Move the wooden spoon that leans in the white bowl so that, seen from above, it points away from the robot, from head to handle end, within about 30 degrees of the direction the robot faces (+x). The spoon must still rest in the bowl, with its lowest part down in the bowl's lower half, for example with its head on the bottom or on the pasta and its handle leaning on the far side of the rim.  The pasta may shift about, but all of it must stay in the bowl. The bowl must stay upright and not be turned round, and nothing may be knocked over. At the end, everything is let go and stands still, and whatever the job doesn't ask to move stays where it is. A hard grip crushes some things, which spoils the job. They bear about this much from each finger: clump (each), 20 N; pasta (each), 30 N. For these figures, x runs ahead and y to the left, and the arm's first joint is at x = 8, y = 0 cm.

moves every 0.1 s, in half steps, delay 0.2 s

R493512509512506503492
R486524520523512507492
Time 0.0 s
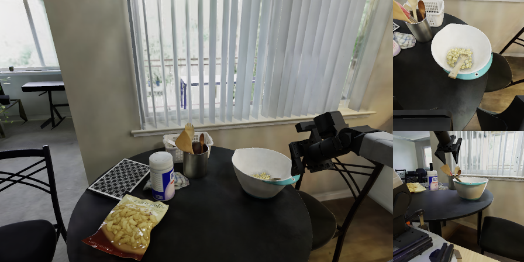C525 R591616409482569570597499525073

R481544528533520510491
R476560533537524508500
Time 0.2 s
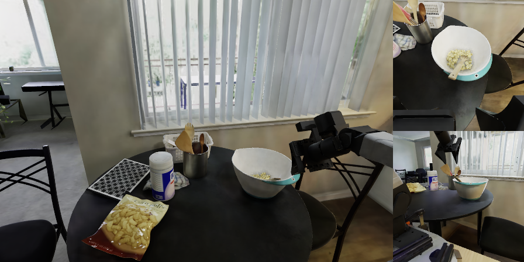C525 R591615410482567572597500525065

R477558544541526507492
R480548552549530508500
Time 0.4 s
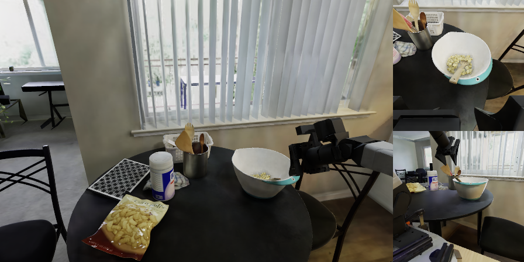C525 R589619411483560578598500522061

R483534556555532509494
R483530556555532509500
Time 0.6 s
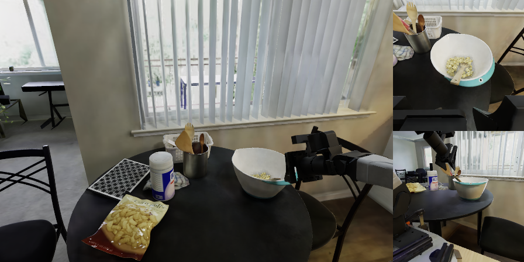C525 R586625413486554583598498518058

R493520545541526507500
R496522538536524506496
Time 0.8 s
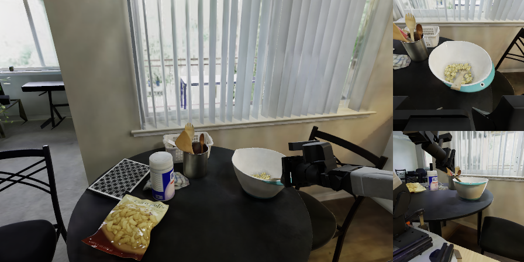C525 R584628416489542590599498513053

R500520530534522504500
R497530524530520502500
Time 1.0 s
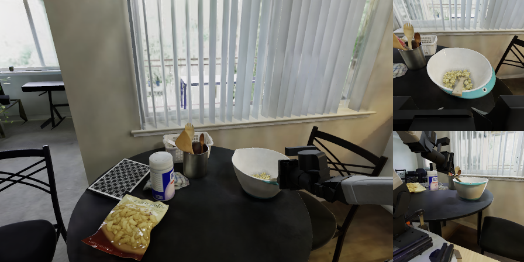C525 R582630419493533594600498508051

R500536514520516500506
R505532511516514498500
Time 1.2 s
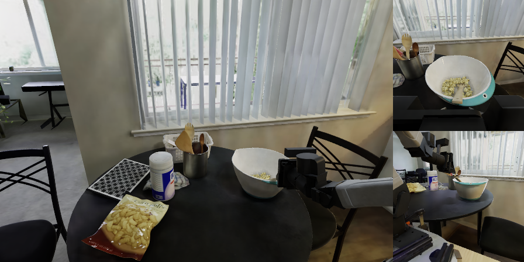C525 R581630422497523597600500503044

R505524507516514498500
R505532505513512495500
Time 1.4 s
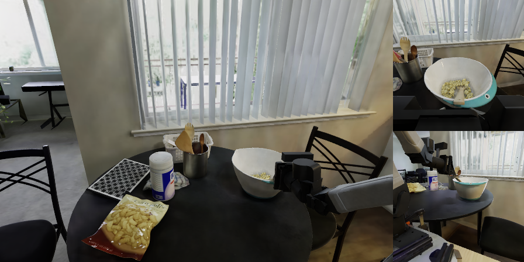C525 R580632424499518598600501501046

R504542500511512493500
R506544499509512491500
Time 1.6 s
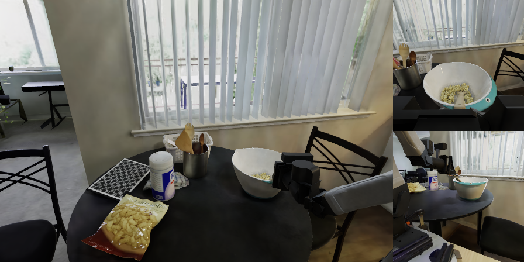C525 R579631425502512599600502498047

R506542499509510491500
R511534495505508493500
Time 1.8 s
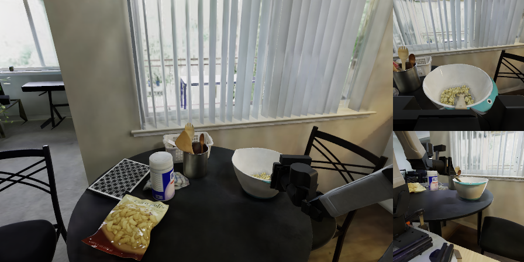C525 R579632426504509600600502496047

R513528491501508494500
R514528487497506494500
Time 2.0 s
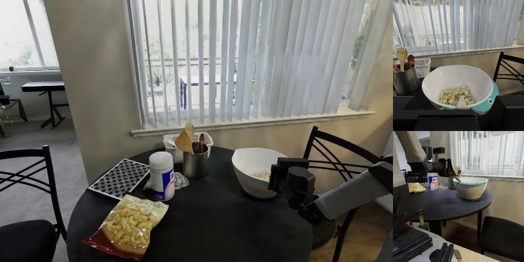C525 R578633427505505600600502495047

R512534487493504491500
R512540487491502491500
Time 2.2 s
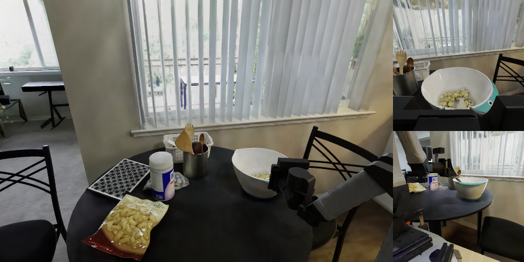C525 R578632428506503600600503494047

R510542487491502491500
R509540489491502491500
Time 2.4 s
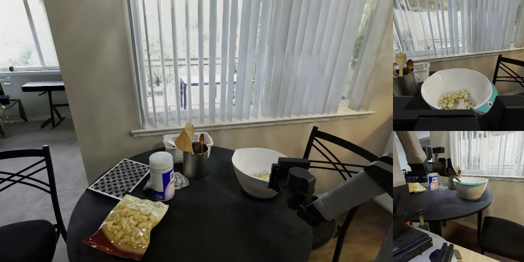C525 R578632428507502600600503493047

R505528493493502493500
R502512496
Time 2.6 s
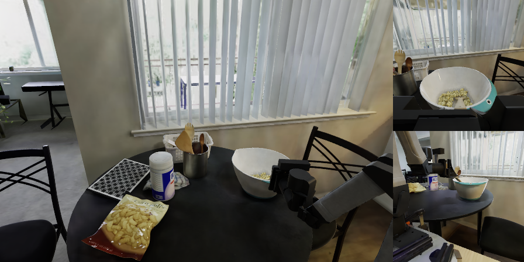C525 R579634427507503600600501493047

hold
hold
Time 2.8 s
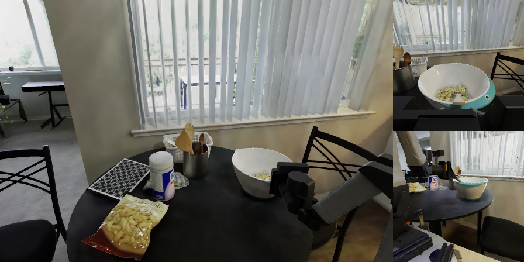C525 R580636426508505600600499492047

hold
R503504512
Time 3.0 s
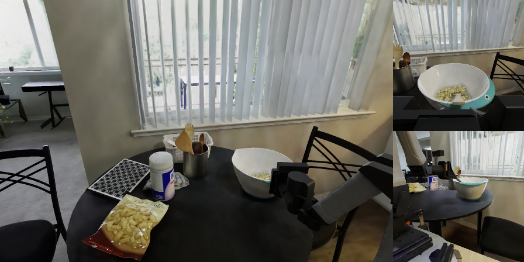C525 R580636426508505600600499492047

R504506521
R503506529
R500496530
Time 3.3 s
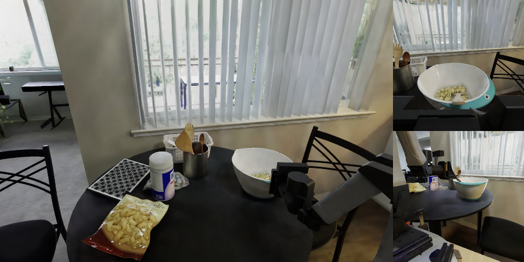C525 R580637426508506599600498492047

R498482534505498505500
R492474535507496505500
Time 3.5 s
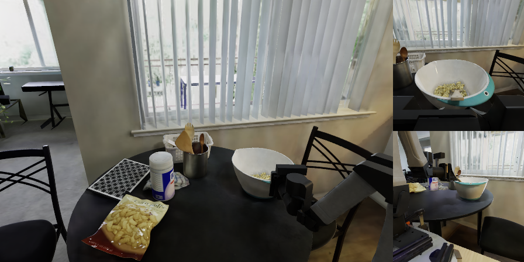C525 R581641427509508599600496491047

R488472537509494507500
R488476535507494505500
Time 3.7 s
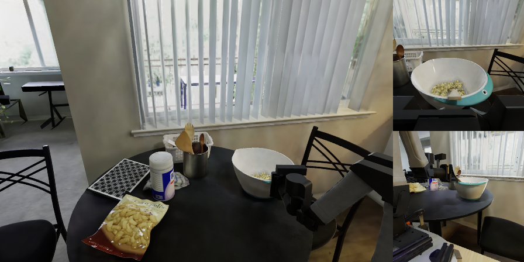C525 R582641428511509599599496490047

R488478533507494505500
R488476531507494505500
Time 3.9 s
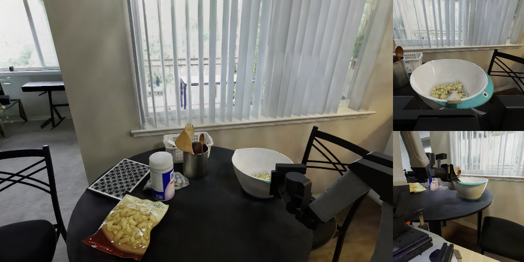C525 R582641429511509599599496489047

R487474527507494505500
R487474523507494505500
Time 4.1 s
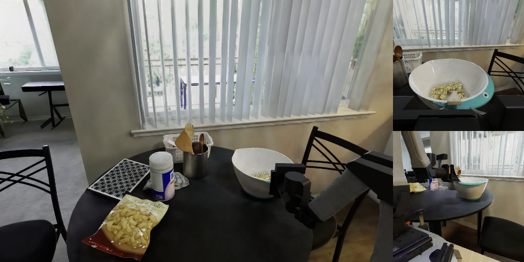C525 R582642430511509599599496489047

R487474521507494505500
R487474521507494505500
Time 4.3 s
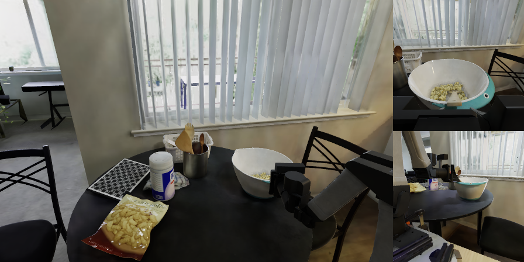C525 R582642431511509599599496489047

R487474521507494505500
R490478517505494505500
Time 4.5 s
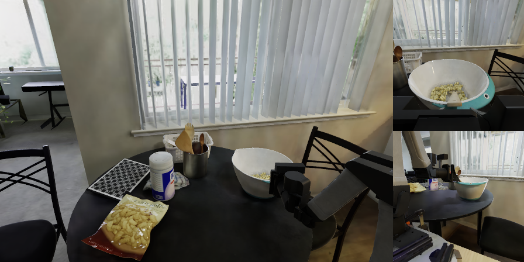C525 R582641431511508599599496489047

R493486509504496502500
R496496504
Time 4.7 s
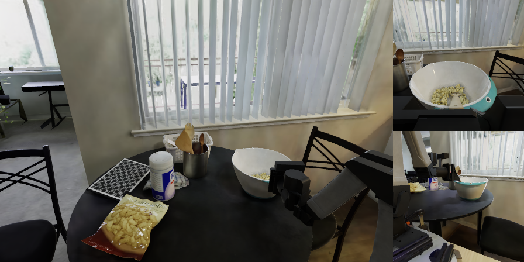C525 R581640433510507599600498490047

hold
hold
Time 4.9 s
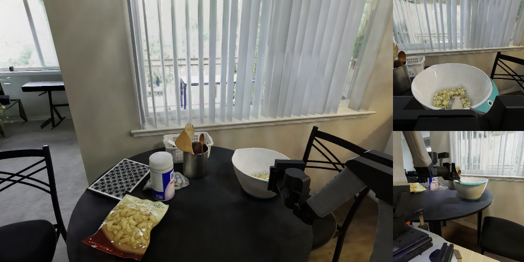C525 R581639433508506599600498492047

hold
R500500500500500500460
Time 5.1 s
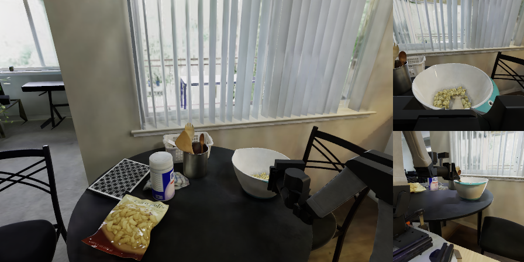C525 R580639433508506600600498492047

R500500500500500500460
R500500500500500500466
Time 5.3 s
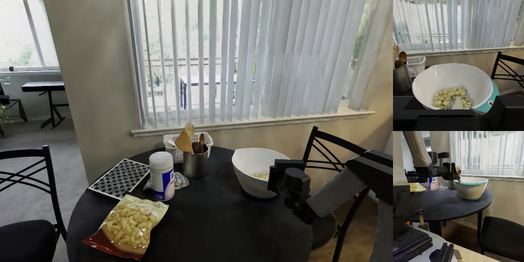C525 R580639433508506600600498492041

R502500500500500500477
R502500500500502500477
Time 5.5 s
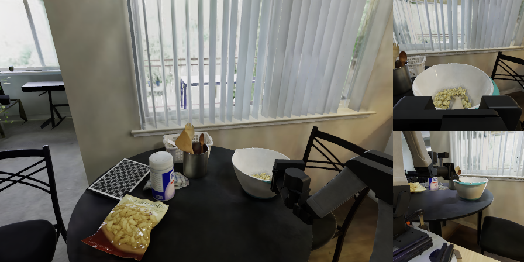C525 R580639433508506600600498492024

R502500498500502500477
R501468506494500501490
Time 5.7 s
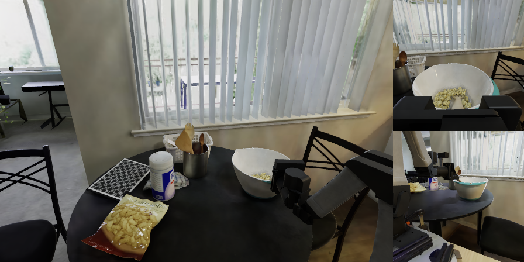C525 R580639433508506600600498492024

R503438512488498501490
R505402527478494501490
R510378537473488505490
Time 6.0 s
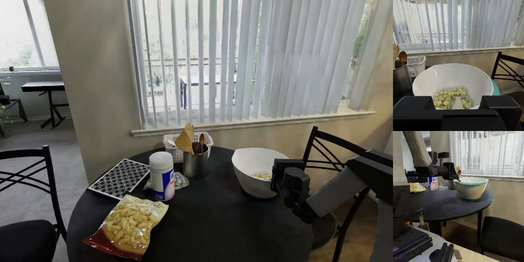C525 R580637434508507599600498492024

R508386555465482504490
R503420561456476499490
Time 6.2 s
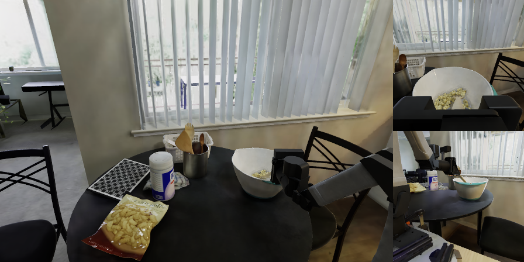C525 R581628438507509599600498493024

R493478558448474494490
R484526552445474491490
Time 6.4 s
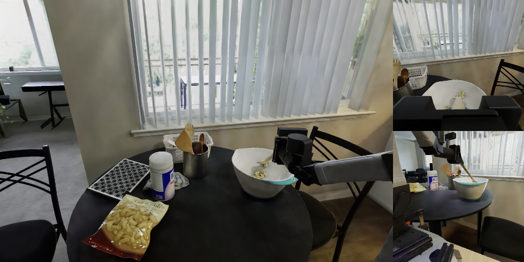C525 R582611446505510599600501495024

R478564550441474491490
R481576522449480492490
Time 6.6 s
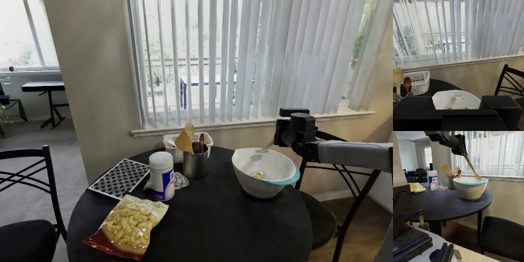C525 R583601454500513599600502500024

R485552524464484496490
R488524533480488498490
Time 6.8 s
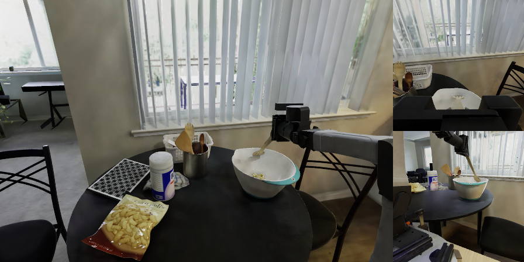C525 R581603460495524597600500505024

R485498559490490501490
R491498541494492499490
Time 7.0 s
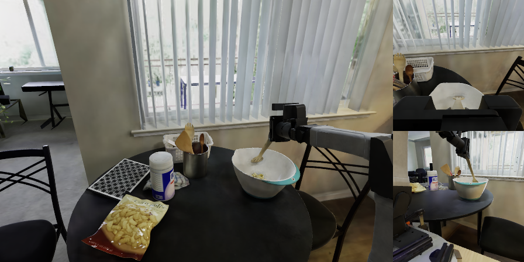C525 R580606463492531595600499508024

R495494544506494499490
R494494550516494500490
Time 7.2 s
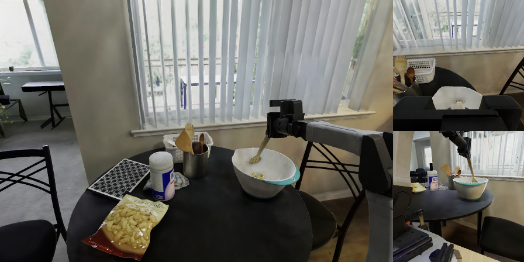C525 R578604468490531595599501511024

R494490554520496500490
R494482568528498503490
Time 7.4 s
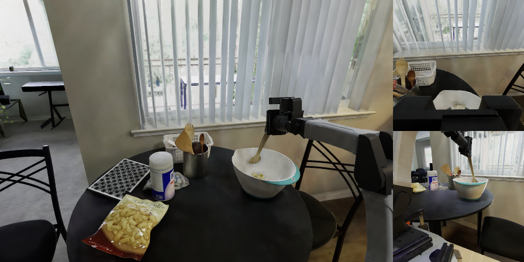C525 R578602471488529595599501512024

R495480574534498504490
R495486562528498503490
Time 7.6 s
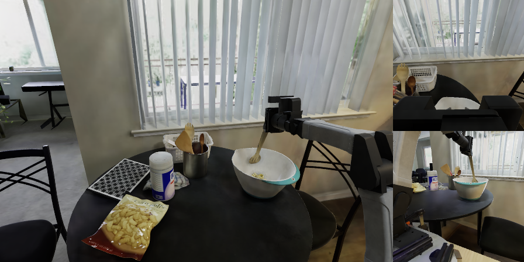C525 R577600475487522597599500513023

R495486564534498504490
R492484566538500502490
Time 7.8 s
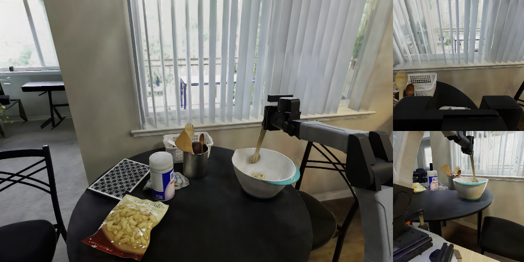C525 R577598481487514598599501513023

R494474572548500504490
R494466570554500506490
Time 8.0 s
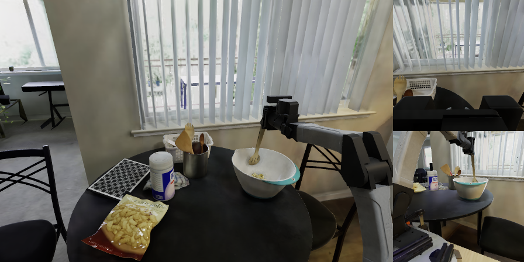C525 R576598485486508599599501514023

R497462562558500507490
R499456558562502507490
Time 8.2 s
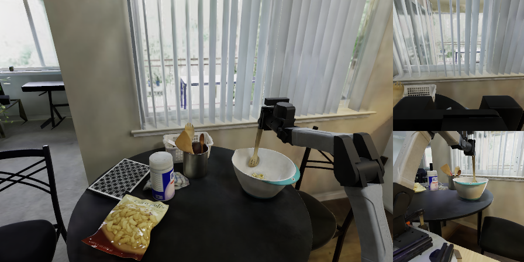C525 R575599491486498599599500514023

R500456552562502507490
R500458548562502507490
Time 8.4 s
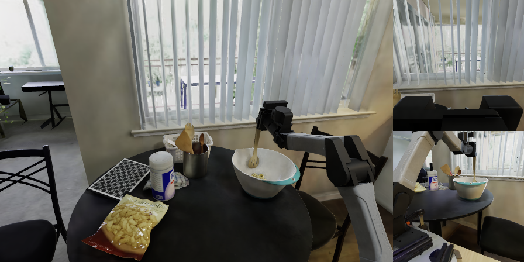C525 R574599496486486598599501515023

R501458542562500507490
R504460537560500507490
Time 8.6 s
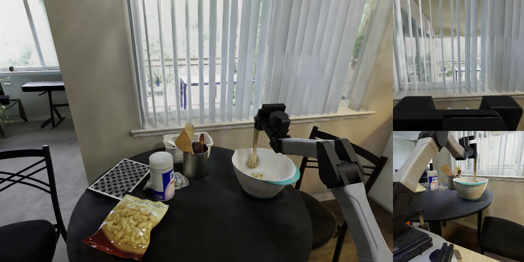C525 R573599501486473595599501514023

R505462527554500506490
R504464519548500506490
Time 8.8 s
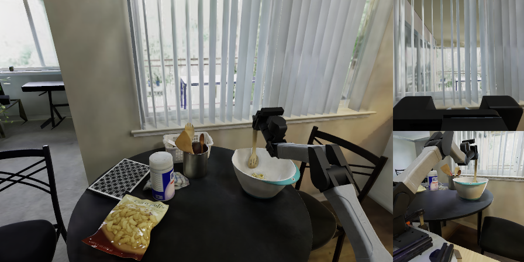C525 R572598506487460591599501514023

R504472504520500500490
R503484494496500498490
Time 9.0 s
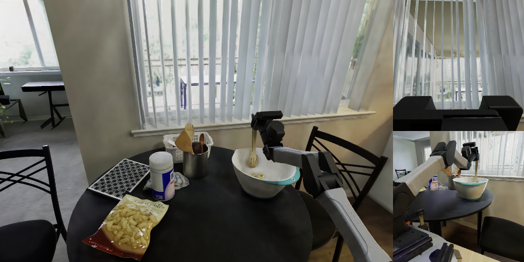C525 R572597510488449585599501514023

R503496490473500493490
R506488487462500494490
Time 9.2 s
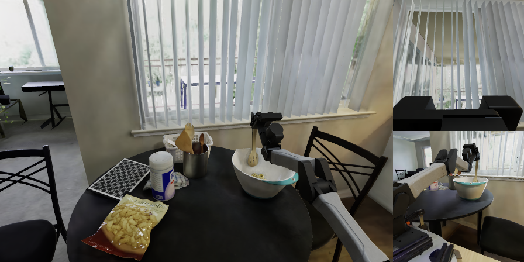C525 R572597511489444582599501514023

R506470483459500493490
R506466481458500495490
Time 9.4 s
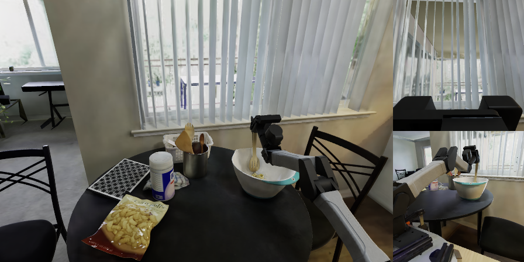C525 R572603511487452587599500514023

R506490485454500495490
R505530489446500494490
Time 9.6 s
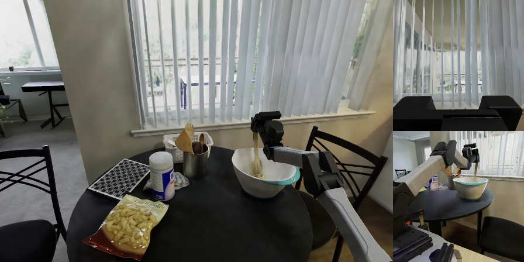C525 R572601510486461591599499514023

R503576494438502495490
R502604496432502494490
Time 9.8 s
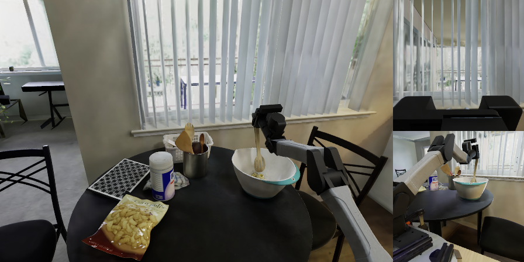C525 R573597509486467593599498514023

R505604495438502495490
R505592495448502496490
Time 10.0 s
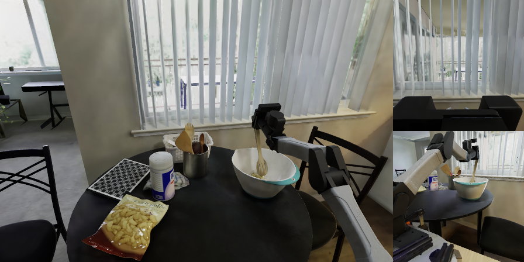C525 R572604510485481597599498515023

R504592496456502499490
R504614504458504499490
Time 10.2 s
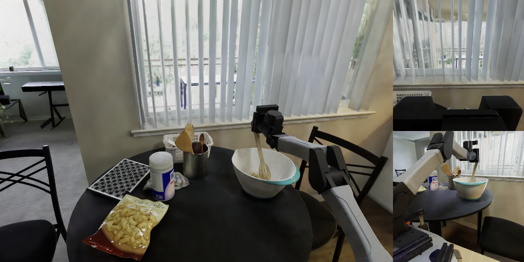C525 R572610509485494599599498515023

R503638510460504497490
R505640511462504498490
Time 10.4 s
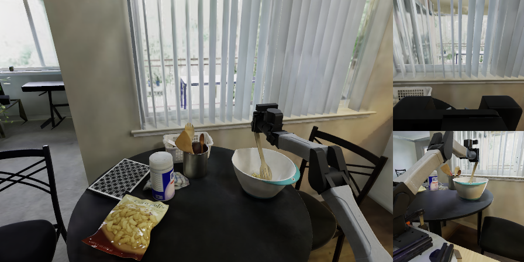C525 R572611509484499599599498516023

R505630511470504498490
R505602513482504500490
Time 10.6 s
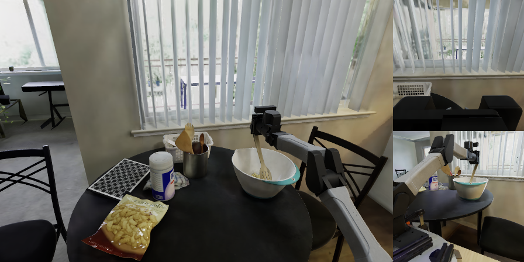C525 R572618511484505599599498516023

R506572515492504503490
R506550515496504504490
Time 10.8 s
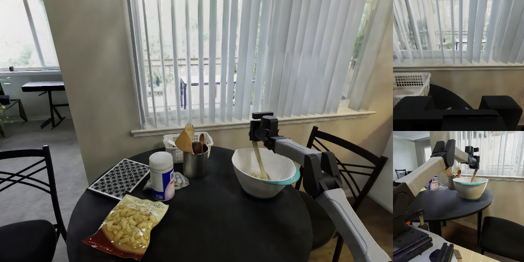C525 R572628512485512598599498516023

R504534515502504504490
R505526513504504504490
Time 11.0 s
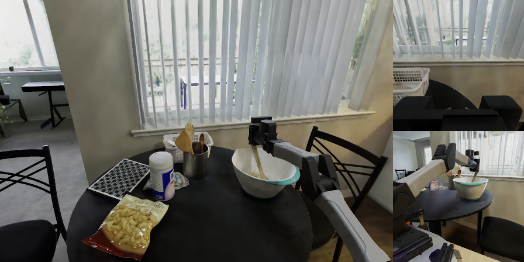C525 R572633513485513598599498516023

R505528513504504504490
R504530515504504504490
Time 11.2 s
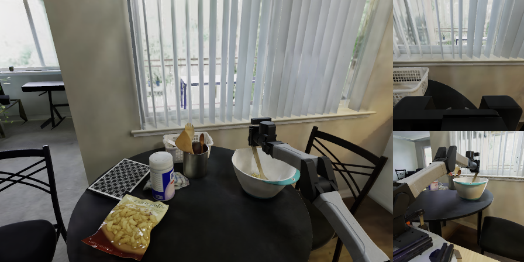C525 R572634514485513598599498515023

R502532514505502505490
R502532514505502505490
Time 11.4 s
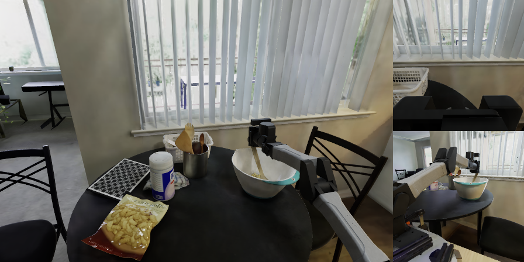C525 R572635514485511598599498515023

R503528510504502504490
R501524508
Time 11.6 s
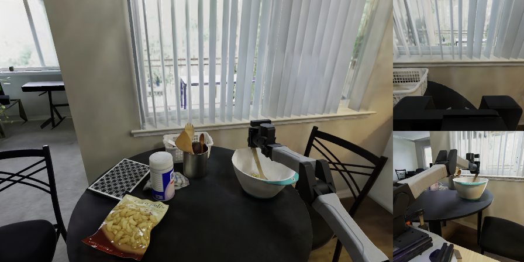C525 R572637515485510598599498515023

R502516504
R502508504
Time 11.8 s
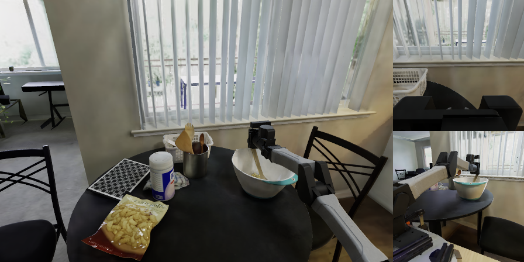C525 R572639516485509598599498515023

R502506504
R502506502
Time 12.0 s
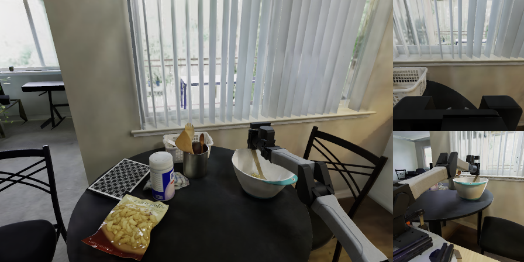C525 R572639516485509598599498515023

R502508502
R504510500
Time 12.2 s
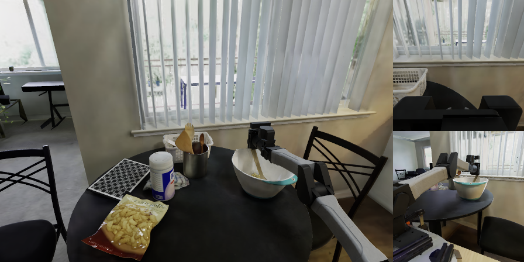C525 R572639516485508599599499515023

R504514500
R502514500
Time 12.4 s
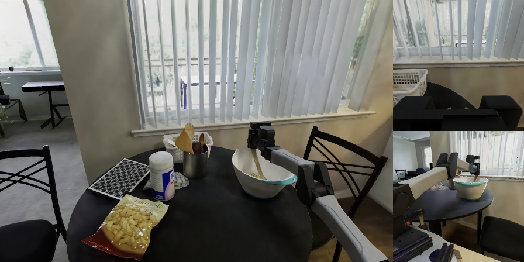C525 R572638516485508599599499515023

R502516500
R500516500
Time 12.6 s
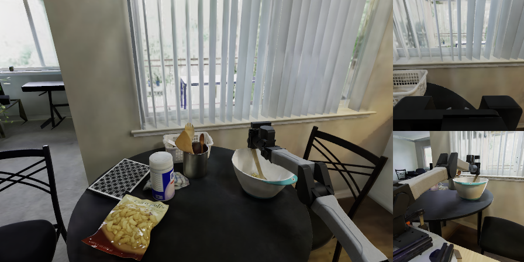C525 R572638517485507599599500515023

R498512498
R498506498
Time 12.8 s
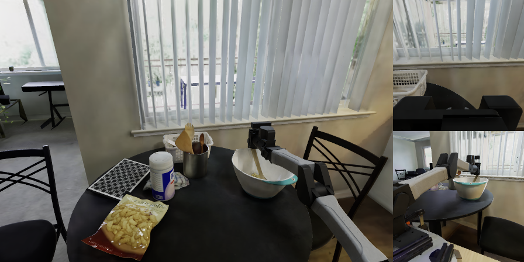C525 R572639517485507599599500515023

hold
hold
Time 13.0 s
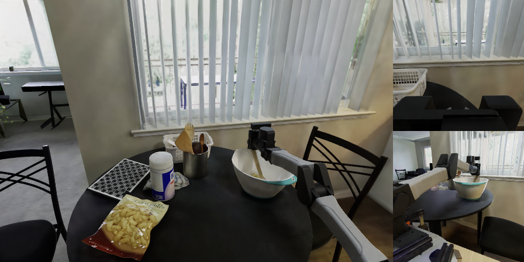C525 R572640517485508599599500515023

hold
R498496500
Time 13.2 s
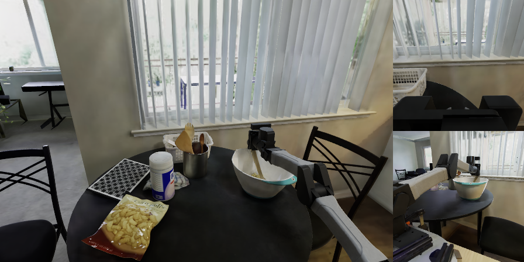C525 R572641517485508599599500515023

R498492500
R500490500
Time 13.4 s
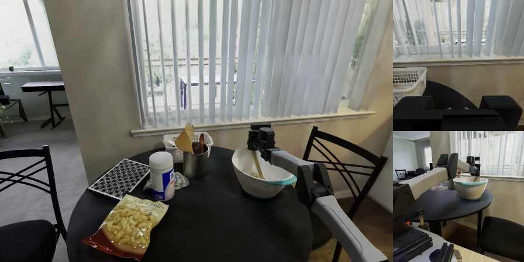C525 R572641517485509599599500515023

R498490500
R500492500
R500490500
R500490500
R500492500
R498492500
R500492500
R500494500
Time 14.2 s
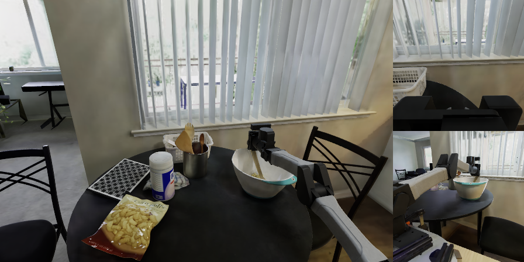C525 R572641517485509599599500515023

hold
R500506498
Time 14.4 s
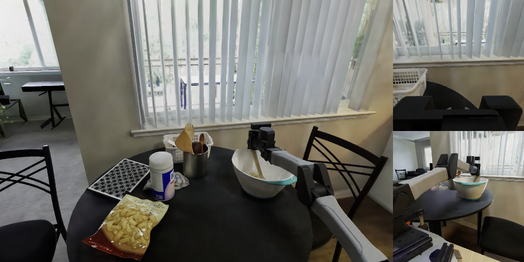C525 R572640517485508599599500515023

R500508498
R500506498
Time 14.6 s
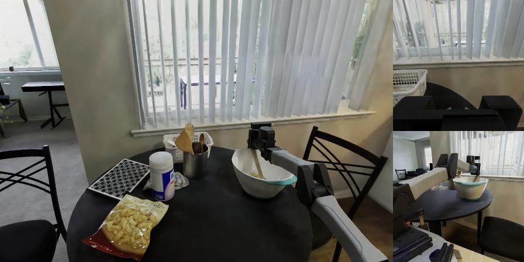C525 R572639517485507599599500515023

R500506498
R500506498498500500514
R500506498498500500511
R500506498498500498511
hold
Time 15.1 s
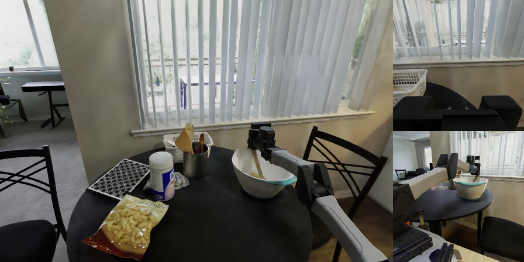C525 R572640517485508599599500515030

hold
R502492500
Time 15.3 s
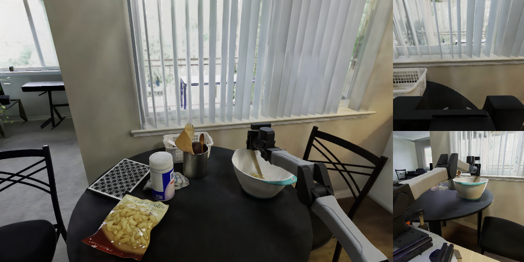C525 R572641517485509599599500515033

R500488500
R502468482498500500510
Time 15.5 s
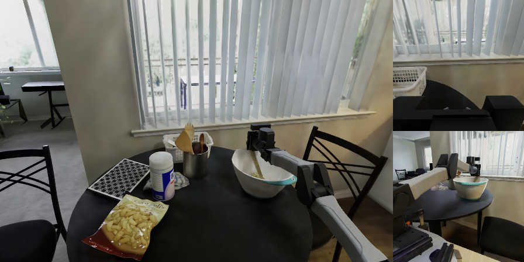C525 R572642516485509598599500515033

R506448462494500499510
R511414439494502499514
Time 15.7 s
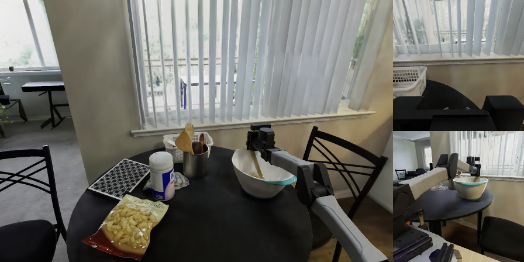C525 R572643516485511598599500515035

R513374427500502502508
R510368429506502503515
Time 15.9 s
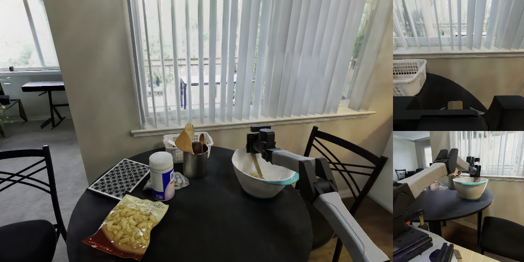C525 R573645512486518597599499515045

R507382438510502503509
R504414448508502503506
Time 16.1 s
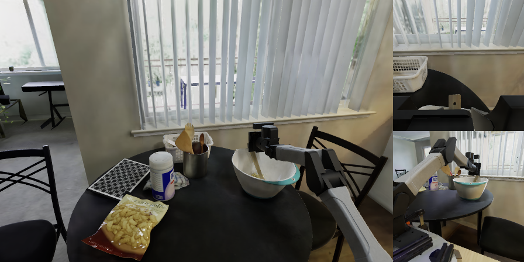C525 R575638505486522596599499515054

R498454464
R497474471500502502508
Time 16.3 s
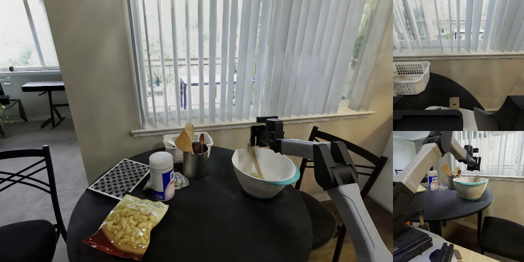C525 R576629500486521597599499515062

R497480475500502502508
R497472475502502502506
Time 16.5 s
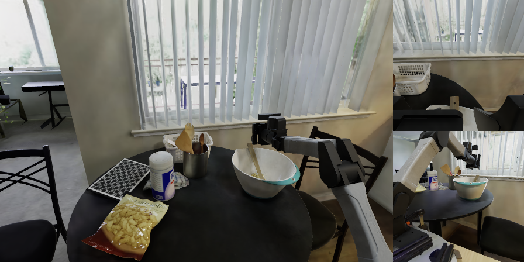C525 R576626497486521597599499515063

R497464475
R497458477506502503500
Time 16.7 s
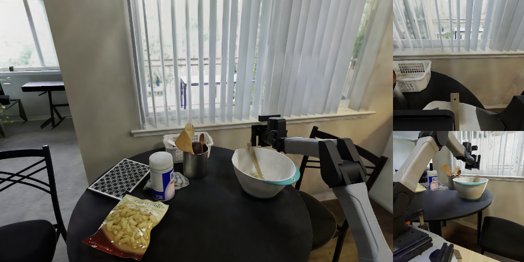C525 R577627495486523596599499515071

R496460481505502505500
R498464482
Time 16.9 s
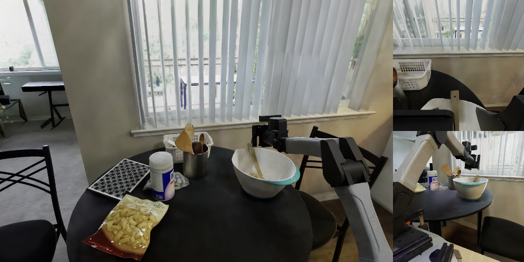C525 R577627493486524596599498514071

R498466484504502504500
R497470488
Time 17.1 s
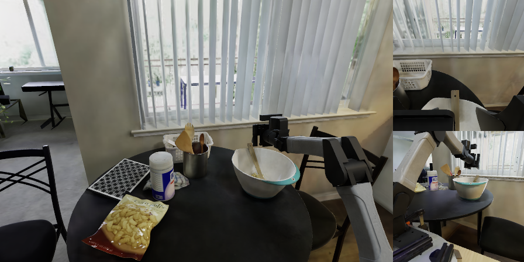C525 R577625491486524596599498515071

R495470493
R495476493
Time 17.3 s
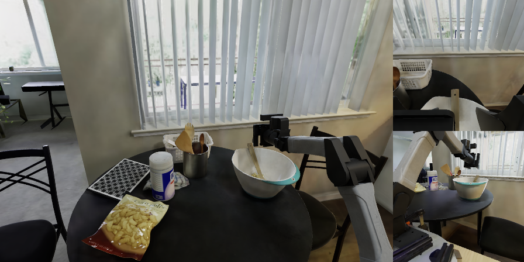C525 R577625490486524596599498515071

R495480495
R495482495
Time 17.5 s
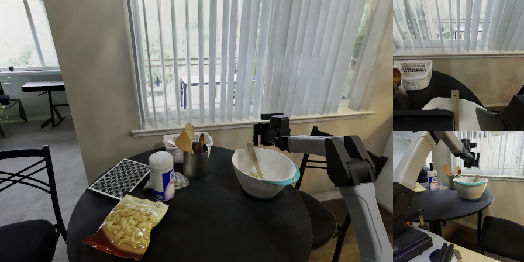C525 R577624490486523596599499515071

R495480495
R496482498
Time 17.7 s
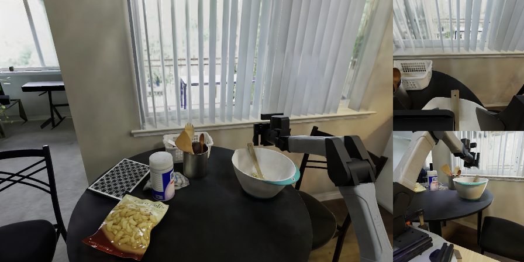C525 R577624490486523596599499514071

R496484498
R500492500
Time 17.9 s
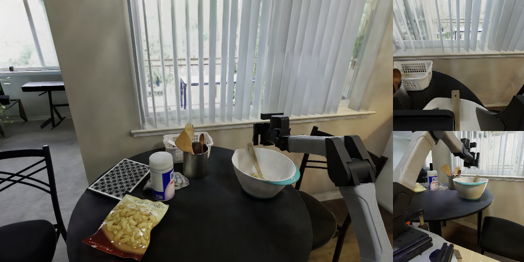C525 R577623490486523596599499514071

hold
hold
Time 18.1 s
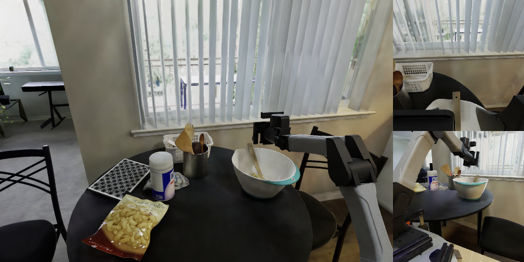C525 R576621489487522597599500514071

hold
hold
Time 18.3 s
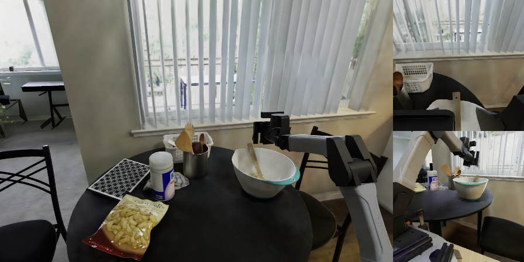C525 R576621489487522597599500514071

hold
hold
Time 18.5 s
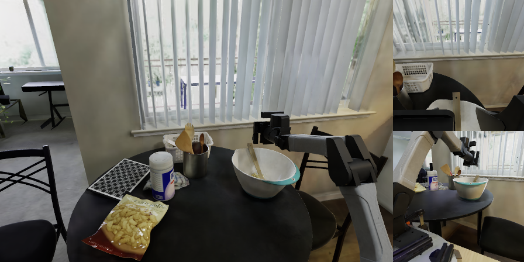C525 R576621489487522597599500514071

hold
hold
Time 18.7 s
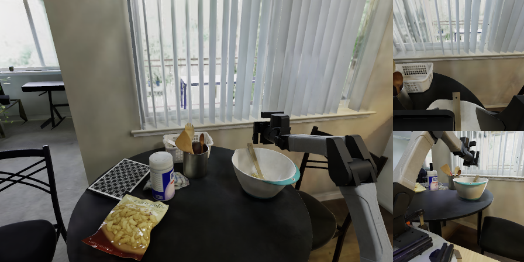C525 R576621489487522597599500514071

hold
hold
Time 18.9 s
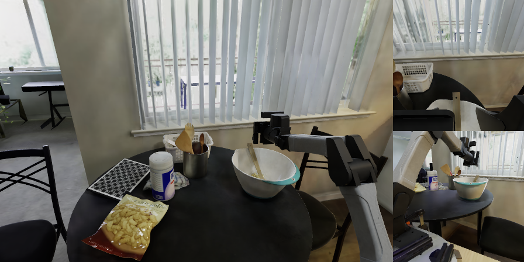C525 R576621489487522597599500514071

hold
hold
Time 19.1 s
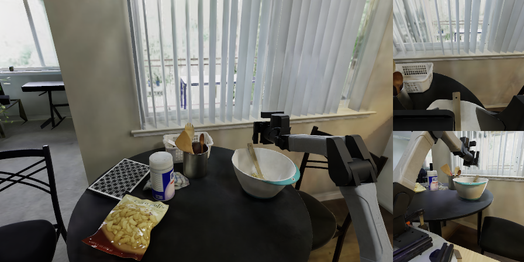C525 R576621489487522597599500514071

hold
hold
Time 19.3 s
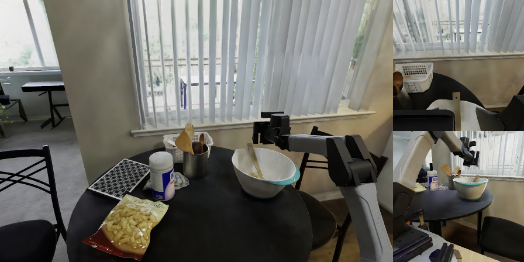C525 R576621489487522597599500514071

done
